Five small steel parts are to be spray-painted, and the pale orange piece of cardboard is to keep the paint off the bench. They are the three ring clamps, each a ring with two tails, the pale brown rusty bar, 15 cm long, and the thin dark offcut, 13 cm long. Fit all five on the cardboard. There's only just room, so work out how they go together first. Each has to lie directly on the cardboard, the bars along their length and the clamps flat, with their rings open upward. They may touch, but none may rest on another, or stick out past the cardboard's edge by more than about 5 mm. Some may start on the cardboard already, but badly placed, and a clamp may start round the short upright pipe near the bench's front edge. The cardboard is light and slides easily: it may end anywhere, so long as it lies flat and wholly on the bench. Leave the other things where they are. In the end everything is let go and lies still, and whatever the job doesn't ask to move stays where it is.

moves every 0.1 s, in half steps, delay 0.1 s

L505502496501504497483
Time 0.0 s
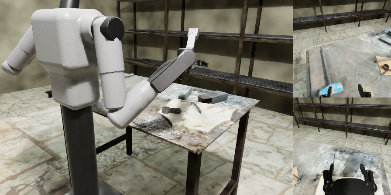C519 R564552527537526589592502461071e479579440 L405553628570560540549501413070e333555537

L511504494501506497483
L521514487502512493489
L532516481503520491500e483484487
L540524474500526494500e473470496
L539532472500530500500
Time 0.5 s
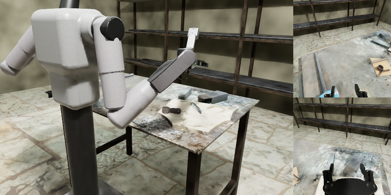C519 R564552527537526589592502461071e479579440 L410554625578554532538501407054e332554536

L545530470497532499500
L545528470498532501500
L547524471500532500500e479452537
L547524471500534500500e477444544
L541534471497536505500
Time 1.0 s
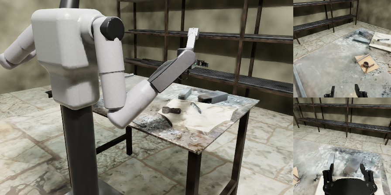C519 R564552527537526589592502461071e479579440 L423560617585553509509501400054e329547542

L543530471497536503500
L546524474501536502500
L545524472500536500500e503428571
L545524472502538506500e509402583
L540534474503538516500
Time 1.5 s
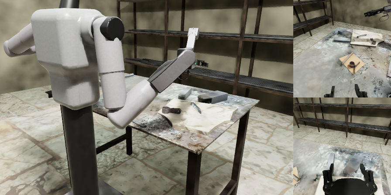C519 R564552527537526589592502461071e479579440 L435566609583553480476501403054e330535558

L540528476505540515500
L539524478510540516500
L555516475511544515500
L566506476512544511500
L557508481517544513500
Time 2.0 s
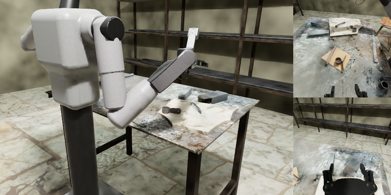C519 R564552527537526589592502461071e479579440 L444575601562565456443499418054e343529575

L550516479521546518500e583422571
L551520475526550521500e597414569
L553520476530554521500e610412562
L552520478535556522500e617420551
L551518481537554521500e613434536
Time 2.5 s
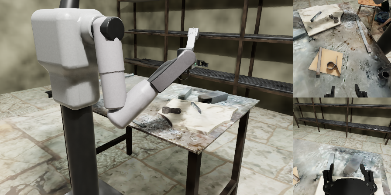C519 R564552527537526589592502461071e479579440 L456581594532580450416501446054e362515589

L547518478537550515500
L547520476538550513500
L549520471539550508500
L550520466540552506500e586458498
L548522467543552502500e580450492
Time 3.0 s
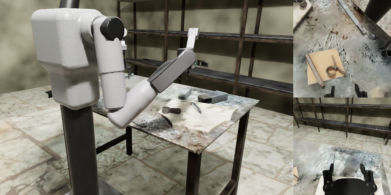C519 R564552527537526589592502461071e479579440 L468587589504597475401501489054e386505594

L545520472549552500500
L539518472543548496500
L537516473538544494500
L523512482526528495500e537464485
L513508483514518497500e529462486
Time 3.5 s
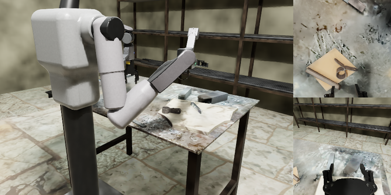C519 R564552527537526589592502461071e479579440 L479592583504599511404501530054e401497592

L504500499510508499500
hold
hold
hold
hold
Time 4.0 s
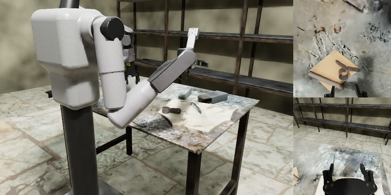C519 R564552527537526589592502461071e479579440 L480593582506598516406500535054e404493590

L501514502
L501528504
L499546504
L500556506
L497558505e518520498
L499554504e518520498
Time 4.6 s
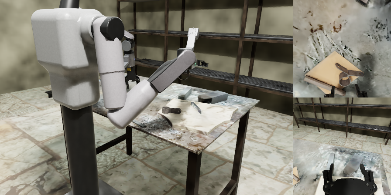C519 R564552527537526589592502461071e479579440 L481601583507598517406500535054e407497590

L499540504
L499530503
L499516503
L499508503
L499504503498500501460
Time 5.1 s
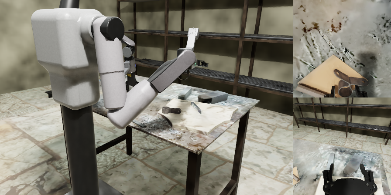C519 R564552527537526589592502461071e479579440 L481609584506598517406500535054e409500590

L498504501498500501460
L498504501500500500460
L497502499500500500464
L498502501500500500464
L498502501500500500464
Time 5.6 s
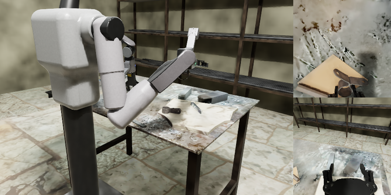C519 R564552527537526589592502461071e479579440 L481609584506598516406500535036e409500590

L498502501
L500492500
L500480500
L499454498500504500490
L505432496499508498490
L508438493499518498490
L509454489501526497490
L506478485501528497490
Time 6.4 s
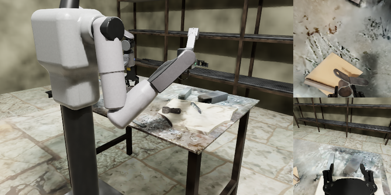C519 R564552527537526589592502461071e479579440 L480599583507599515410500544036e406495590

L505494484499530498490
L502502489500522500490
L501502496502512499490
L501498497502506499490
L501496497
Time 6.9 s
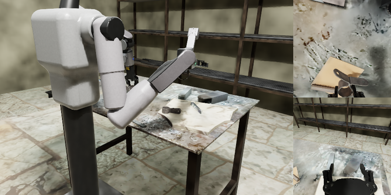C519 R564552527537526589592502461071e479579440 L481598580511598514420500560036e406493590

L502496499
L502496499
L502496499
L502496499
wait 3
L502510499
L502522499
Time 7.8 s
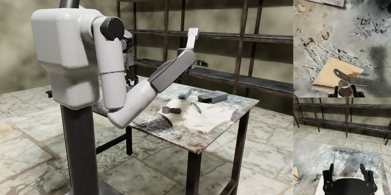C519 R564552527537526589592502461071e479579440 L481598580511598514420500561036e406494590

L501534502
L499540503
L498538501
L498534501
L499524503
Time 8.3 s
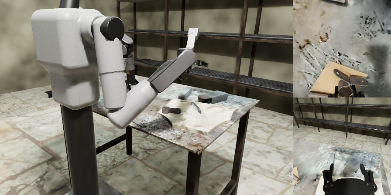C519 R564552527537526589592502461071e479579440 L482606579511598514421500561036e408497590

L497518503
L499512503
L499508503
L501504502
L499504503
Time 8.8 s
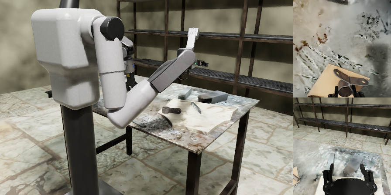C519 R564552527537526589592502461071e479579440 L481609579511598514421500561036e409499590

L499504503e497510503
hold
hold
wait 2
L500500500500500500514
L500500500500500500507
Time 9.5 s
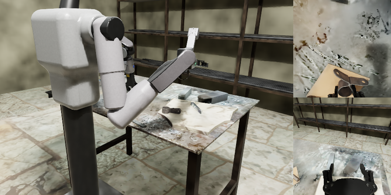C519 R564552527537526589592502461071e479579440 L481609580511598514421500561037e409500590

L500500500500500500505
hold
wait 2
L500488500
L500476500
L504450501498496501494
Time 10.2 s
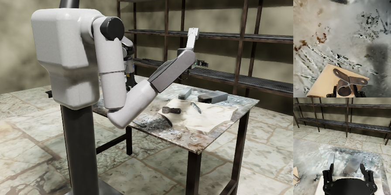C519 R564552527537526589592502461071e479579440 L481608580510598514420500561043e408499590

L504430501498492501494
L515432506496478501500
L519446506492466503500
L527470512491454503500
L532488513487444504500
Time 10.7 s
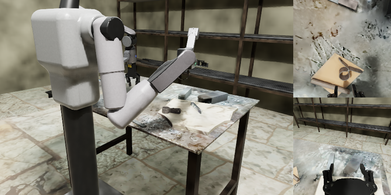C519 R564552527537526589592502461071e479579440 L483595581505599510410500543038e407495590

L532498513484440503500
L532500513486440503500
L529502511485440501500e525508492
L530502509485440499500e519506494
L527500518487440498500
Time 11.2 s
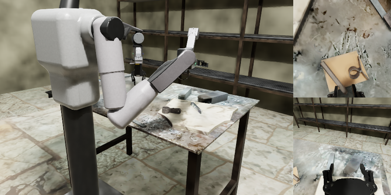C519 R564552527537526589592502461071e479579440 L490593584501600497401500488038e413498588

L528502514485440494500
L527502510487446494500
L522502509487452494500
L515500506492468494500
L508502504495480497500
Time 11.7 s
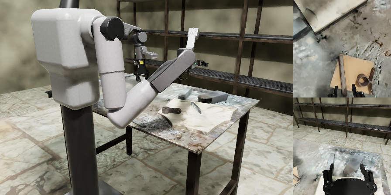C519 R564552527537526589592502461071e479579440 L497594587509599487418500443038e413502589

L504500501497492499500e502494499
Le504490499
hold
hold
hold
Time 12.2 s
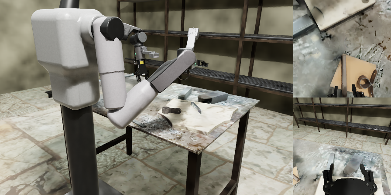C519 R564552527537526589592502461071e479579440 L497594588511598486421500438038e413503589

hold
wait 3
L501514497
L503528495
L499548492
L499558492
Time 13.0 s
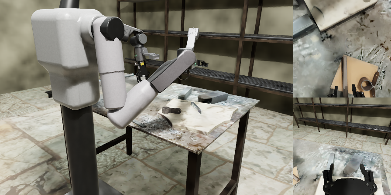C519 R564552527537526589592502461071e479579440 L498597587511598487421501438038e414504588

L499558492
L501556491
L500542494
L498530494
L499516498
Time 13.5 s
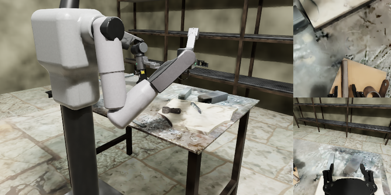C519 R564552527537526589592502461071e479579440 L499609586511598486421500438038e416511587

L497510499
L497506499500500500462
L497506499500500500462
L497504499500500500475
L497504499500500500483
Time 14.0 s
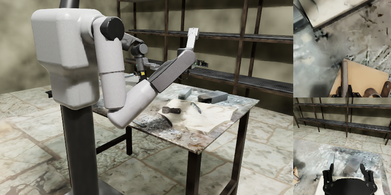C519 R564552527537526589592502461071e479579440 L499610585511598487421501438017e417512587

L497504499500500500483
L497504499499500503483
L497504499
L497504499
L497504499
L497504499
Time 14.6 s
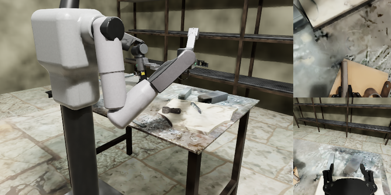C519 R564552527537526589592502461071e479579440 L499610585511598486421500438017e417511587

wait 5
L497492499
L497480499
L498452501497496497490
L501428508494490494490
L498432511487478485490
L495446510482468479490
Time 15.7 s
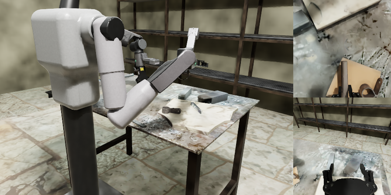C519 R564552527537526589592502461071e479579440 L498602585514598483425500434017e412509589

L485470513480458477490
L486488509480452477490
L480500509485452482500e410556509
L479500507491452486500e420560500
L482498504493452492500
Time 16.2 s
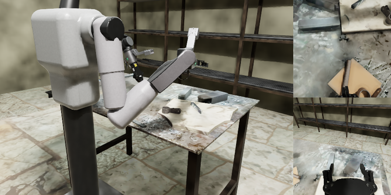C519 R564552527537526589592502461071e479579440 L495597589540590483457502410000e391515593

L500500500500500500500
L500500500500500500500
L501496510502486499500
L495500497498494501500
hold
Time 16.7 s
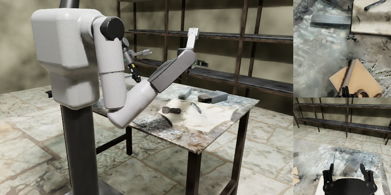C519 R564552527537526589592502461071e479579440 L494597590544589488471502404000e386520593

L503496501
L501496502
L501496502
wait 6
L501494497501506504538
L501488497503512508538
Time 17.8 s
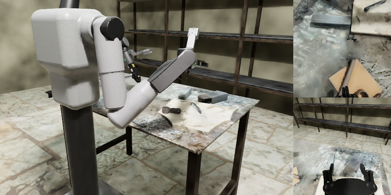C519 R564552527537526589592502461071e479579440 L494596590543589487470501405004e387519593

L507482496508526516528
L507482496511538526509
L513486496515542525500
L512494498517540526500
L506500498513528519500
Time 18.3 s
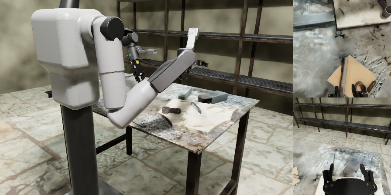C519 R564552527537526589592502461071e479579440 L494593588522596484444499417036e400509593

L508498499510518509500
L501502504506508504500
hold
hold
hold
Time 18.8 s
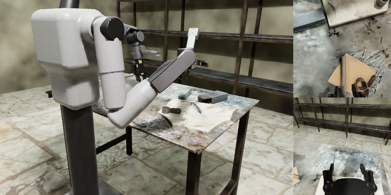C519 R564552527537526589592502461071e479579440 L495593588514598488436499423036e408505591

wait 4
L501514497
L501528497
L502548493
L502558493
L501560491
L501556491
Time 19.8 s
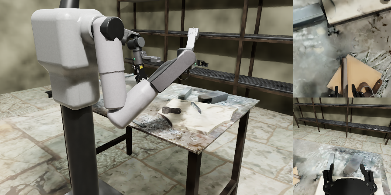C519 R564552527537526589592502461071e479579440 L497602587514598489435500424036e410509590

L502542493
L500530494
L499516496
L497510497
L499504498499500503463
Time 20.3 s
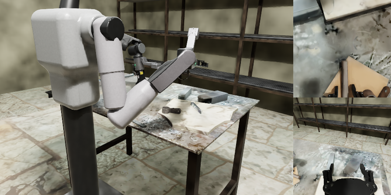C519 R564552527537526589592502461071e479579440 L497609586514598488435500424036e412514589

L499504498499500503463
L499502498500500500477e496510501
L497502499500500500484e494510502
L497502497498498501484
L497502499498500501484
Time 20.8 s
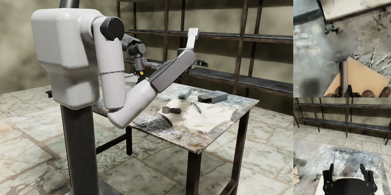C519 R564552527537526589592502461071e479579440 L497610586514598488435500424017e412515589

hold
hold
hold
hold
L500490500
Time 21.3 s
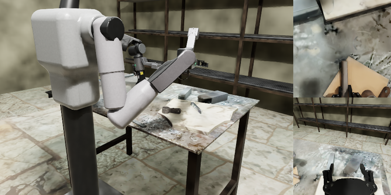C519 R564552527537526589592502461071e479579440 L497610586513598488435499424017e412515589

L500478500
L499450503502494499490
L503426508501488497490
L501430510501476497490
L494446515503464497490
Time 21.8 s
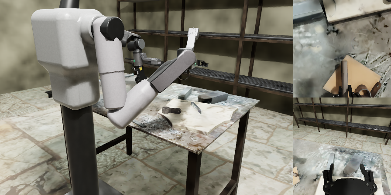C519 R564552527537526589592502461071e479579440 L495601586513598488441498419017e409512590

L488470515501452497490
L485486513499444498490
L482496510499444498490
L483496506499444496490
L477492520504438501490
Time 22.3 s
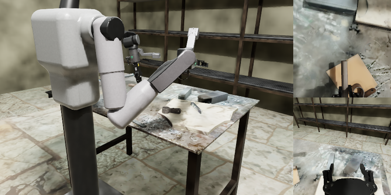C519 R564552527537526589592502461071e479579440 L492597588518598494481497402017e402516592

L470492529505430503490e481474506
L466500524503430503490e485470505
L465504527504430505490e489470504
L468508524504444505490
L477506518503466503490
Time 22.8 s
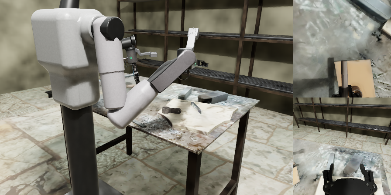C519 R564552527537526589592502461071e479579440 L488598591518598503527498404017e399512593

L492500509503490501490
L502494506
L506492504
L506492504
L506492504
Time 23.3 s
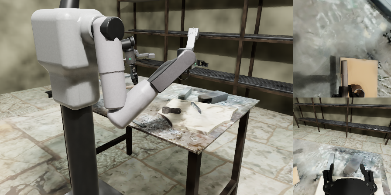C519 R564552527537526589592502461071e479579440 L485599593516599505536499407017e399511593

L505494503
L503496501
hold
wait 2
L500510500
L500522500
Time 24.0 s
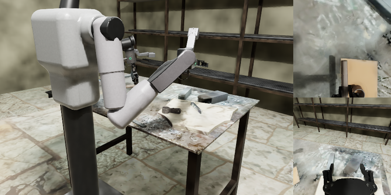C519 R564552527537526589592502461071e479579440 L486598593517598506536500407017e399511593

L497534497
L497540497
L495540497
L495536497
L497526497
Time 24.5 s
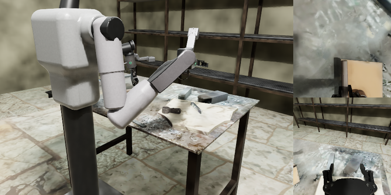C519 R564552527537526589592502461071e479579440 L486606593517598506536500407017e399514592

L499518496
L499512498
L497510499
L497506499
L497504499
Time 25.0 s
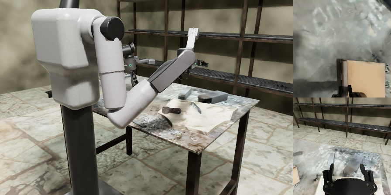C519 R564552527537526589592502461071e479579440 L486609593517598506536500407017e400516592

hold
L497504499
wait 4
L500500500500498500514
L501500502500498500507
L500500500500500500505
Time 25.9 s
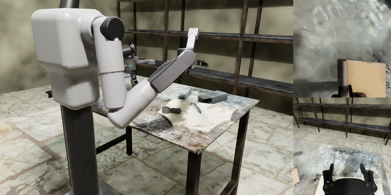C519 R564552527537526589592502461071e479579440 L486609593517598506536500407021e400516592

hold
hold
hold
R500508500494496502463 L500488500
R501516497491494505463 L500478500
R504534494478486510476 L496448506
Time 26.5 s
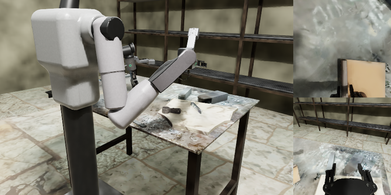C519 R564553527536529589593502462049e482578438 L486608593517598506536500407024e399515592

R504550492466478511494 L489424510
R509562489457472510500 L470404529502500493500
R510572486451470510500 L448398541503500491500
R513574483448470507500 L422404556504498488500
R513572483446468503500e621386451 L409412562506498485500
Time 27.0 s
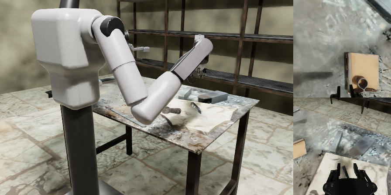C519 R564569525511561579599503484035e504566427 L477589598520598506536499407024e386507593

R515572482445468500500e614376470 L400438567506498487500
R520576477443468494500 L400460565506498487500
R515562482453470493500 L396484562504498486500
R515550489461474492500 L396496560502496487500
R511530496473482494500e539450529 L404502553501496491500e410502452
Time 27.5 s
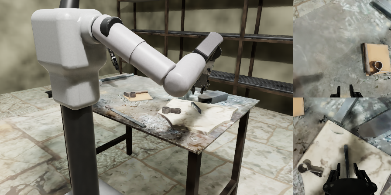C519 R566588520494590544599501512035e527543424 L452577615532594512535500406024e356507587

R509514501484488495500e529456516 L415500548503498491500
R513502496492496494500 L442498534502498493500
R506498500 L461500522
L485498511
Re503488495 L494498506
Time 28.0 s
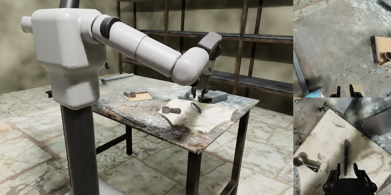C519 R567591520493594533598500519035e532536428 L437577623536592513536499407024e342507579

Re503488495
R505498496
hold
hold
hold
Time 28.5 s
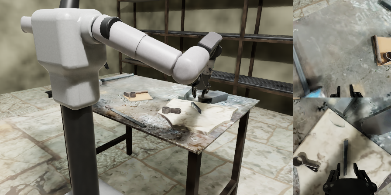C519 R567591520494594533598500519035e532535428 L437577624536592513536499407024e341507579

hold
hold
hold
hold
R499514503
R498528507
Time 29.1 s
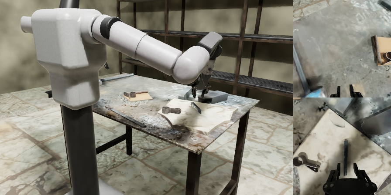C519 R567592520494594533598500518035e532535428 L437577624537592513536499407024e341507579

R491546511
R491556516501500502500e499510509
R490558514e499508509
R496552512
R494536513
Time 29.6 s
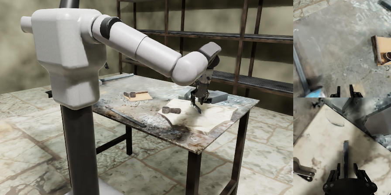C519 R567603522494594534599500517035e532538430 L437577624537592513536499407024e341507579

R492530509
R496516506
R495510504
R497506503500500500465
R496506501500500500465e506488498
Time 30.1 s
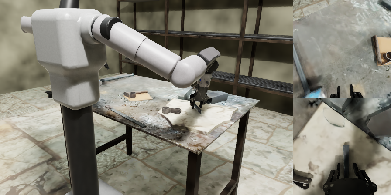C519 R567607524494594534599500517028e531540432 L437577624537592513536499407024e341507579

R496504501500498500479e505488496
R499502496499498498488
R497502499500498500488
R497504499500498500488
hold
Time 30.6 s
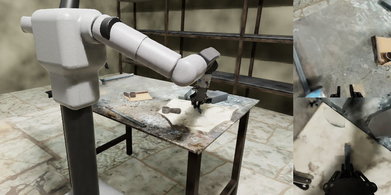C519 R566608524494594534599500517013e532539431 L437577624537592513536499407024e341507579

hold
hold
R498490501
R496478501
R480448511500488500490
R468422524500476500490
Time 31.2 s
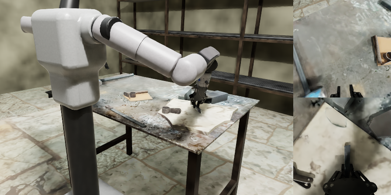C519 R565606524493594533598501519013e533538432 L437577624537592513536499407024e341507579

R445422544502460499490
R428434556503448497490
R412458564504440499490e521474550
R406476565504436499490e518478559
R409486562502436499490
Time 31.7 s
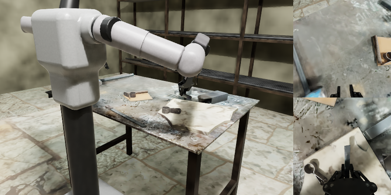C519 R547593534479594527581501558013e537532440 L437577624537592513536499407024e341507579

R408488565502438499490
R407490563502438499490
R407488563502438499490
R409488562501438497490
R409488562503436497490
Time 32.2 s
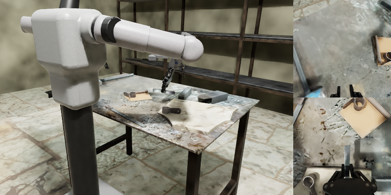C519 R522593548467594512537501593013e538524461 L437577624537592513536499407024e341507579

R409496562501436497490
R409504562501438497490e459452623
R420518557501444497490
R431528551501450497490
R448526534499466498490
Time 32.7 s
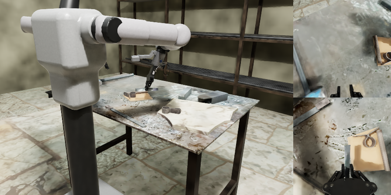C519 R499596563466594494482500598013e531516488 L437577624537592513536499407024e341507579

R463516521499480498490
R485504511500492500490e484486522
R495500504e493484511
R506496504
R501494504
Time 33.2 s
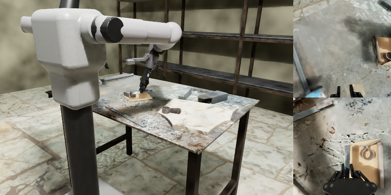C519 R493600566467594489470501595013e524515497 L437577624537592513536499407024e341507579

R497494505
R497492505
R497494503
hold
hold
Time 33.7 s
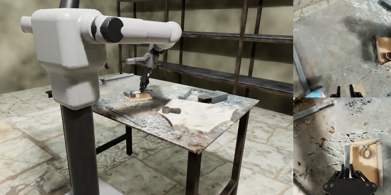C519 R494599566468594489470501595013e524514498 L437577624537592513536499407024e341507579

hold
R501504502
R501508504
R501514504500498500490
R503520501e488484515
R503530501e487484517
R513536500
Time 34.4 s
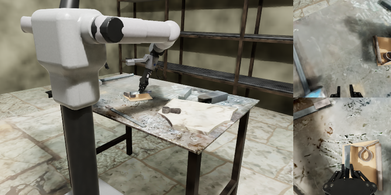C519 R493602567466594490469499595013e523514499 L437577624537592513536499407024e341507579

R506534500
R501534496
R501526496e489498510
R501520496e489492512
R508512499
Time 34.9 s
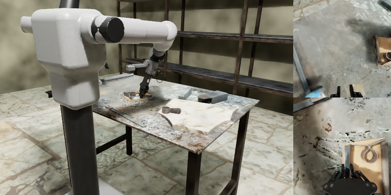C519 R493609567467594489469500595013e521515502 L437577624537592513536499407024e341507579

R506506500
R502504499
R501504497
R501504497
R501504497
R501504497
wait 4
R502500499500500500514
R500500500500500500507
hold
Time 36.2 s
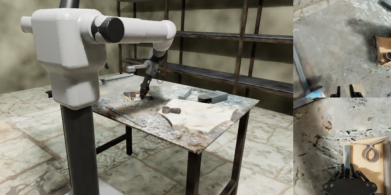C519 R494610567467594489469500595017e520514502 L437577624537592513536499407024e341507579

hold
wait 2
R500488500
R500476500
R509446495501502497508
R513424489501504497508
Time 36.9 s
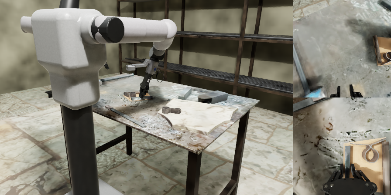C519 R494607566468594489469500595021e521511500 L437577624537592513536499407024e341507579

R534416463504512492505
R551422438504518488500e551406420
R572446408503524484500e555410393
R586468391504530480500
R586486380502532480500
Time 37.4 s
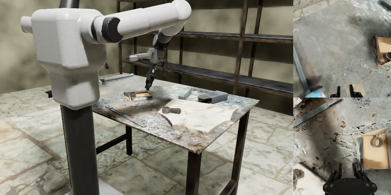C519 R505592552476597496484500599027e532495483 L437577624537592513536499407024e341507579

R584492381502532480500
R584494381502532480500
R582494381500534481500e515512358
R572494395499530484500e507526371
R558496409501526489500
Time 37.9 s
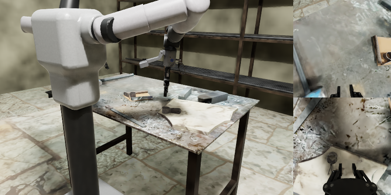C519 R527591521494600500512501599027e539490450 L437577624537592513536499407024e341507579

R540496438499518492500
R525496460499514496500
R511496484499506498500e498514475
R504498492e500512487
hold
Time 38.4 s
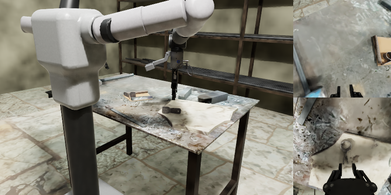C519 R535590510500600500524500597027e539494435 L437577624537592513536499407024e341507579

hold
hold
R500514500
R500526500
R499544498499498498500
R499556498
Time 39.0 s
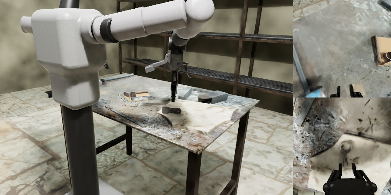C519 R535594510500600500523500597027e539496436 L437577624537592513536499407024e341507579

R497558497e506530513
R499554496e507534508
R497540497
R499528496
R501514502
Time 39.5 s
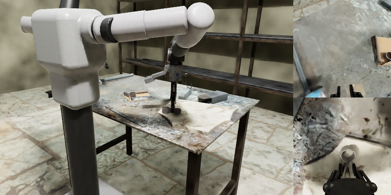C519 R535606509500600500523500597027e540501439 L437577624537592513536499407024e341507579

R500506500
R501502502500500500473
R503502501500500500473
R503502501500500500486
R501502502500500500491
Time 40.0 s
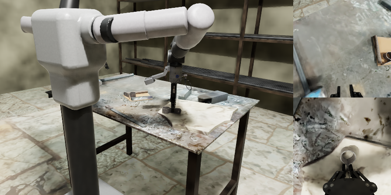C519 R535607509500600500523500597009e540502439 L437577624537592513536499407024e341507579

R498500501500500500491
R500500500500500500491e500508494
hold
hold
hold
hold
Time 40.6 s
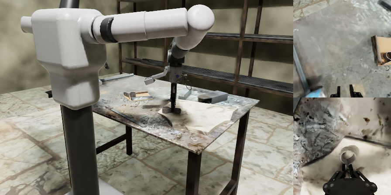C519 R535607510500600500523500597010e540502440 L437577624537592513536499407024e341507579

R500490500
R498480501
R488456527502494499491
R479440551502488499491
R462450589504480499491
R450468610504476499491
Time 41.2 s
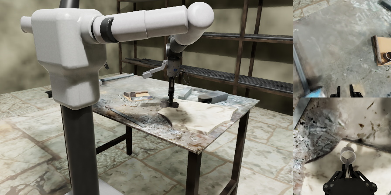C519 R531599515499600499518502598010e540500444 L437577624537592513536499407024e341507579

R438486622502472499491
R433496626502470499491
R431500629500468500491
R431500629500468500491
R428498630502470499491
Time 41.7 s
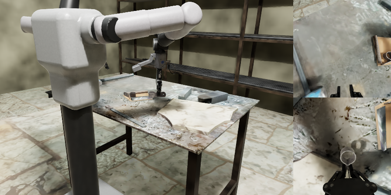C519 R517597545500600499494501600010e536499474 L437577624537592513536499407024e341507579

R427498628500470500491
R433504615501474502491e427510609
R440510603501478502491e426514594
R462510570501484497491
R472508543500490500491
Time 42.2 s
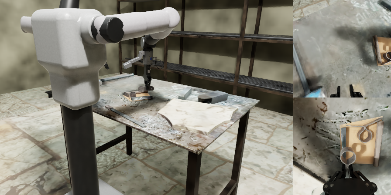C519 R502598573500600500472500596009e522502500 L437577624537592513536499407024e341507579

R488504521
R492500509
R494498502
R494498502
R494498502
R494498502
R496500501
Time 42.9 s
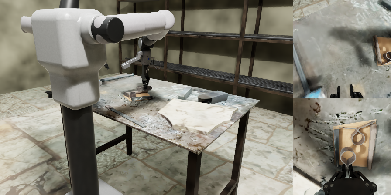C519 R500599577500600499470501595009e517504505 L437577624537592513536499407024e341507579

hold
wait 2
R498510501
R498522501
R497532499
R499538498
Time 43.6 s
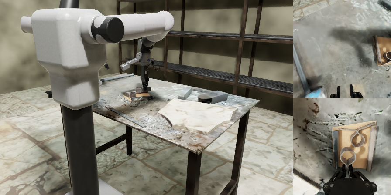C519 R499601578500600500469500595009e517505505 L437577624537592513536499407024e341507579

R501536497
R501532497
R502524499
R500518500
R500510500e495494504
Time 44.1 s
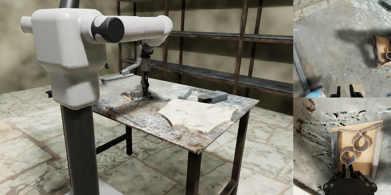C519 R499608577500600499469500595009e516509506 L437577624537592513536499407024e341507579

R499506498e495490504
R504500501
hold
hold
hold
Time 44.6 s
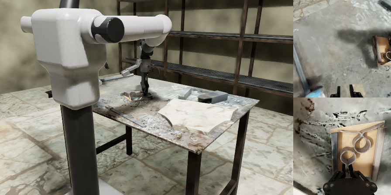C519 R499610577500600499469501595009e515509507 L437577624537592513536499407024e341507579

R500500500502500499514
R500500500502500499506
hold
R504500501
hold
hold
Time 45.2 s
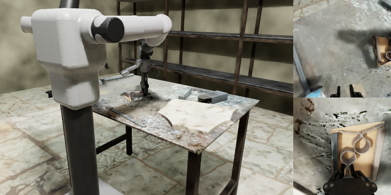C519 R499610577500600500469500595015e516508507 L437577624537592513536499407024e341507579

hold
R500488500 L494506489499506503500
R500478500 L487510479498510507500
R506448494499504503500 L470524449495522516500
R511426488499508503500 L461534427493534523500
R537406471500522506500 L450542407493544530500
R554400448499534511500 L442546397496548533500
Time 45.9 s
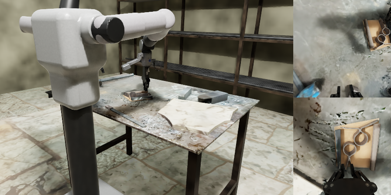C519 R501598574498600499474501597015e520502502 L429583613525597504516500401024e340507578

R585404427501548515500 L448550402498544532500
R595412413501556516500 L454552412499540528500
R605438404502560518500e559462368 L470540436500528519500
R603460404504560520500e548478366 L482528458500518513500
R610484400506560517500 L492514482500510506500
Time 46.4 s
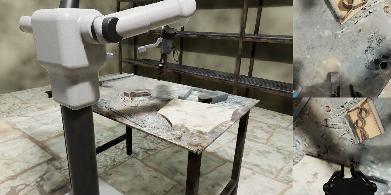C519 R523579554484599503521500598015e535492475 L418594593502600500484500401024e340507578

R604494402508562516500 L496506489
R601498398510562516500
R600498401512560517500
R590498411511556515500
R581500422510550511500
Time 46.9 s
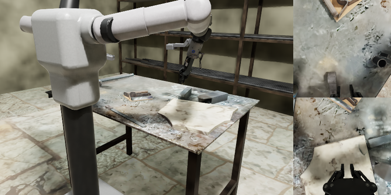C519 R549577529477595522569500573015e540495442 L417595591501600499481499402024e341507578

R554498448509532508500
R535500465506520504500
R515498487503510501500
R503500497
hold
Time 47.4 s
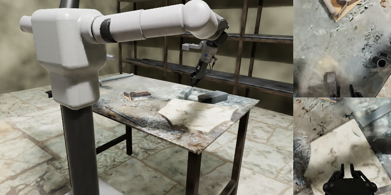C519 R560577519479592532583500555015e537499428 L417595591500600499481499402024e341507578

hold
hold
L500512500
L500522500
L499534498
L499542498
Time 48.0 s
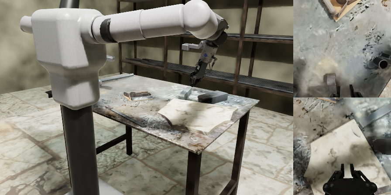C519 R560577519478592532583500555015e537499428 L417598591501600500481500402024e341507578

L498540501
L497534503
L498522507
L499512509
L503502514
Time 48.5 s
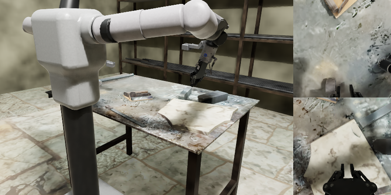C519 R560577519478592532583500555015e537499428 L417605592501600499481499402024e343509580

L502496518
L504492524
L505490528
L507490527
L507490527
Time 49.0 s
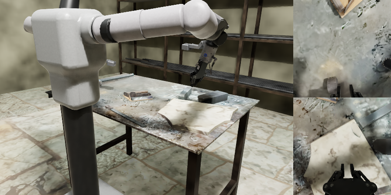C519 R560577519478592532583500555015e537499428 L418604597500600499481499402024e345508581

L505490528
L505490528
L498482526
L489472525
L479464532
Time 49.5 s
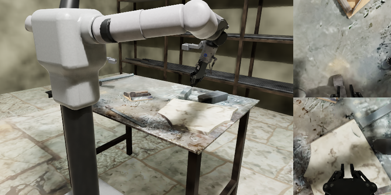C519 R560577519478592532583500555015e537499428 L418601602500600499480499402024e345507582

L473462539502494499500
L475468538
L478476535
L484486527
L489492518
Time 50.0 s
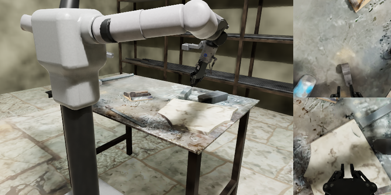C519 R560577519478592532583500555015e537499428 L413594610500600499481499402024e341505579

L494496508
L497498505
hold
hold
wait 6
L506502494497496492520
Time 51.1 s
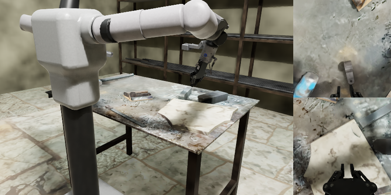C519 R560577519478592532583500555015e537499428 L412593611500600499482499402024e340506578

L515504489497490484520
L523508482497484478512
L529512473497480472500
L523524475498482475500
L516532480497486480500
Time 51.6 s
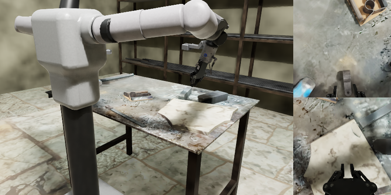C519 R560577519478592532583500555015e537499428 L417595608519598499495500400043e336507574

L509538484499492490500
L499542490
L501536489
L500530494
L499522496
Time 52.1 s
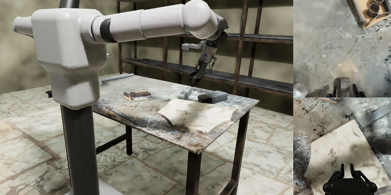C519 R560577519478592532583500555015e537499428 L419603606526597500501500400043e334508573

L499514496
L501508496499500498460
L501504496499500498460
L499504496498500501470
L499504496499500503476
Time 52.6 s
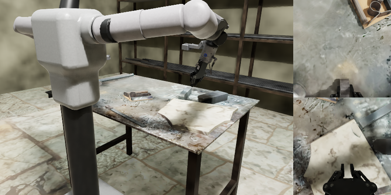C519 R560577519478592532583500555015e537499428 L420605606527596500501500400025e335508573

L499504496498500501476
L499502496498502501476
L499502496
L499502498
L499502498
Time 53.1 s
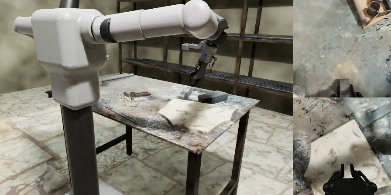C519 R560577519478592532583500555015e537499428 L420605606527596499500499400025e335508573

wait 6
L499496498
L499490498
L504482499506500500490
L511476502512502498490
L527478504522506497490
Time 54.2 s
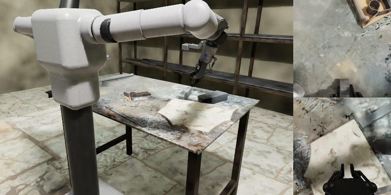C519 R560577519478592532583500555015e537499428 L419604605526597501500501400025e335508573

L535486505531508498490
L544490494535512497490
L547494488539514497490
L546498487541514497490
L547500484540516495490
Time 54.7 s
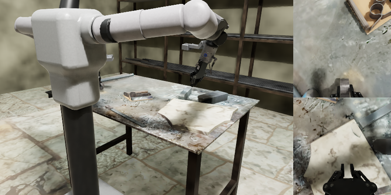C519 R560577519478592532583500555015e537499428 L428601608529591531493534406025e337509575

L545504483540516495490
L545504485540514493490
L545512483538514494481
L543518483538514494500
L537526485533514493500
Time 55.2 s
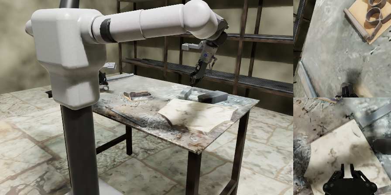C519 R560577519478592532583500555015e537499428 L439601607538570560487569429000e346513582

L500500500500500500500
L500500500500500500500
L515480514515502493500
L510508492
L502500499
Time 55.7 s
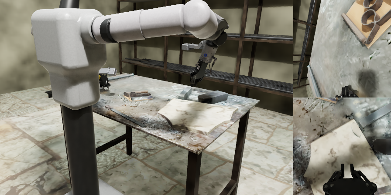C519 R560577519478592532583500555015e537499428 L442602606542563566486576436000e352516585

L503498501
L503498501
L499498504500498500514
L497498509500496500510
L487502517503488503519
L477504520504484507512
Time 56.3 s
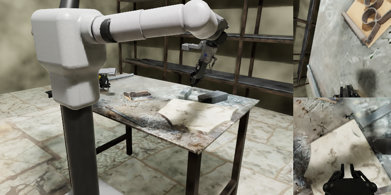C519 R560577519478592532583500555015e537499428 L441602608540563567487576436011e352517585

L477506512503484508516
L477506512503484508510
L485504507502490506506
L492502503501494504500
hold
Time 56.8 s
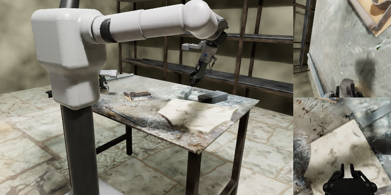C519 R560577519478592532583500555015e537499428 L435604611526564573490577436029e354520586

hold
hold
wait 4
L501500508500496500500
L499502515
L502500518
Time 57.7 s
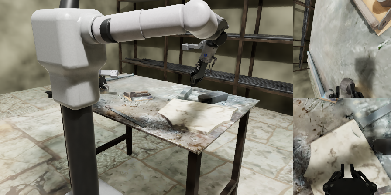C519 R560577519478592532583500555015e537499428 L434604611524564573491576436029e355520586

L503500520
L502500518497498499491
L499502515496498501491
L499498517490496501487
L500496519482496504492
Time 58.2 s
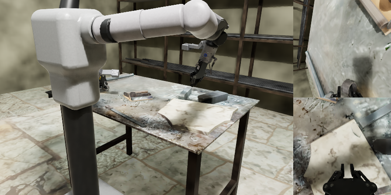C519 R560577519478592532583500555015e537499428 L435605615523567571491574433021e355519586

L500494525469496508492
L499496530459494510494
L497500535455492511495
L499502534454494513500e528450514
L502502537454496513500e547452520
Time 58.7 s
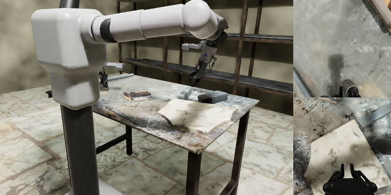C519 R560577519478592532583500555015e537499428 L435607619514590542489544411012e356510587

L508500542458496512500
L503492535462496513500
L502484525468500511500
L502474518477500508507
L499468515484498508507
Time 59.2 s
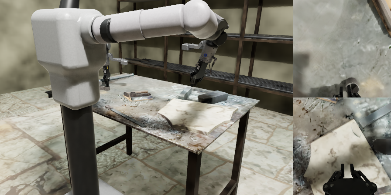C519 R560577519478592532583500555015e537499428 L436607623503600505487506401012e368501591

L496460508492498503508
L491454505500498500500
L476458491500492500505
L466462486500486500500e449502486
L463472483500486500500e444510485
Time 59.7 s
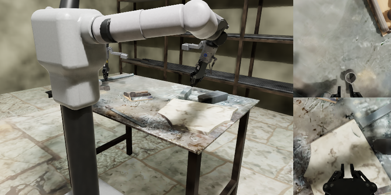C519 R560577519478592532583500555015e537499428 L432597623500600500492500400022e367496591

L468480481499486498500
L477490487499490498500
L487494492499494498500
L494496496
L499496498
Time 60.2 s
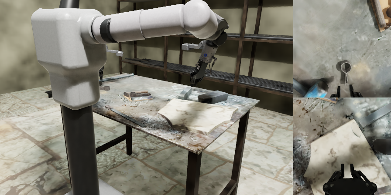C519 R560577519478592532583500555015e537499428 L426594620500600500501500400023e358498588

hold
hold
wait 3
L499506496
L499512492500498500500
L498520488
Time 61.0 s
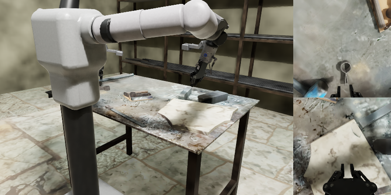C519 R560577519478592532583500555015e537499428 L426594620500600500502500400023e358498588

L498522488500496500500
L497540491
L497556492
L496560493e518512509
L499556496e522508509
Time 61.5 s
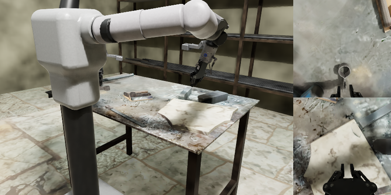C519 R560577519478592532583500555015e537499428 L426603618501600500504500400023e358502588

L496544499
L495532497
L499518498
L499510498
L500506500500500500476
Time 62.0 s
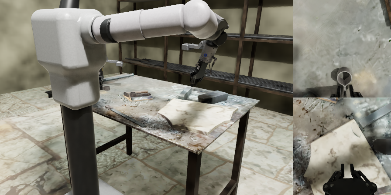C519 R560577519478592532583500555015e537499428 L426610617500600500504500400023e361504589

L500504500500500500476
L500504500500500500487
L500502500500500500493
L500502500500500500493
L500502500500500500493
L502492499
L504480499
L526448489
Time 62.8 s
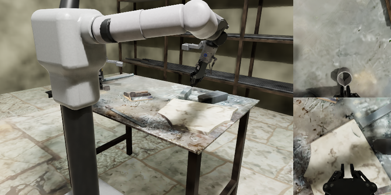C519 R560577519478592532583500555015e537499428 L426610617500600500504500400008e362503590

L547422482
L586414467
L608418457501504497493
L624444448502506499493e600450515
L625464452504506501493e618450511
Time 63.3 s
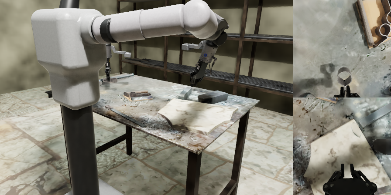C519 R560577519478592532583500555015e537499428 L443593608501600498505498400008e371498591

L621484453504506501493
L621494451
L621508445e624496486
L623516444e631498475
L609530453503504501493
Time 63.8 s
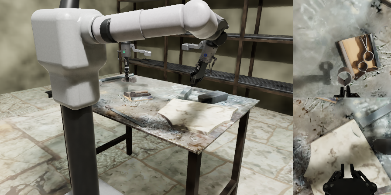C519 R560577519478592532583500555015e537499428 L475591595501600499503499400008e400493591

L595542457
L566534469
L544522479e556496471
L519508494e530486482
L504498505
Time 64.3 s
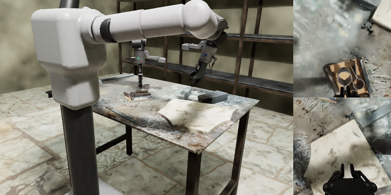C519 R560577519478592532583500555015e537499428 L493599586501600499502499400008e420497584

L500496506
L499496504
L499496504
hold
hold
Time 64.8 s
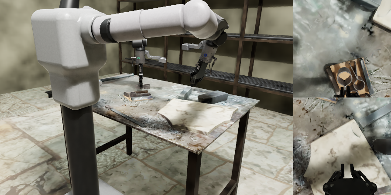C519 R560577519478592532583500555015e537499428 L493599586501600500502500400008e422496583

hold
L498504501
L496508501
L496514501
L496520499e513488489
L496530499e515494489
L497532503
L498534501
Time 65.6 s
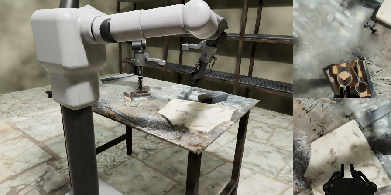C519 R560577519478592532583500555015e537499428 L492603587501600500502500400008e423495582

L499534496
L501524497
L501518496
L501512497
L499508496
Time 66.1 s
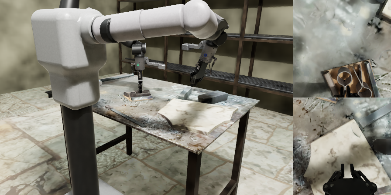C519 R560577519478592532583500555015e537499428 L492609587501600500502500400008e425499582

L501504497
L501504497
L501504496
L499504496
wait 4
L500500500500502500514
L500500500500502500506
hold
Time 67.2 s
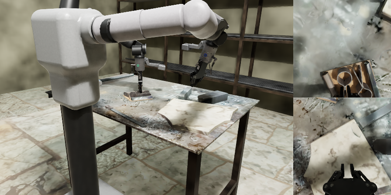C519 R560577519478592532583500555015e537499428 L492610587501600500501500400012e425499582

hold
hold
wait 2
L500488500
L500476500
L496446501500500500540
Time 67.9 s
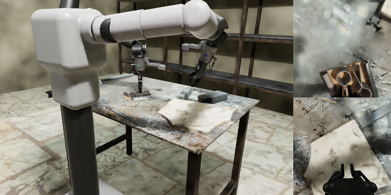C519 R560577519478592532583500555015e537499428 L492609587500600500501500400014e424498582

L494424500500498500540
L477408495499498498540
L458404487499500498526
L441418482502500499514
L435436477502500499505
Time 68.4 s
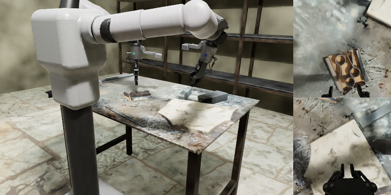C519 R560577519478592532583500555015e537499428 L485590584500600500501500400067e416485584

L448468484
L468486494
L484496497e490484495
L496496499e496488495
hold
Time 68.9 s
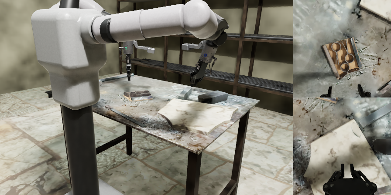C519 R560577519478592532583500555015e537499428 L476584581500600500501500400069e407477584

hold
hold
hold
hold
hold
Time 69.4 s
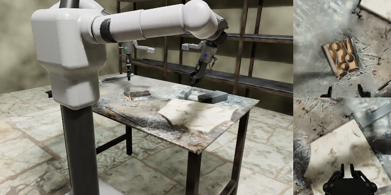C519 R560577519478592532583500555015e537499428 L476584581500600500502500400069e407477584

hold
hold
hold
hold
hold
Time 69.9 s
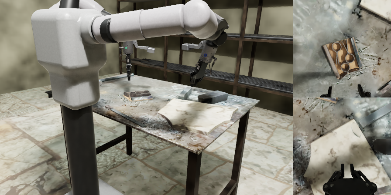C519 R560577519478592532583500555015e537499428 L476584581500600500502500400069e407477584

hold
hold
hold
hold
hold
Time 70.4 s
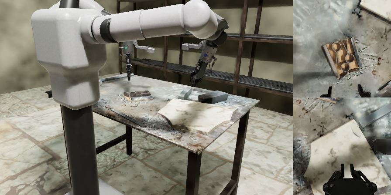C519 R560577519478592532583500555015e537499428 L476584581500600500502500400069e407477584

done
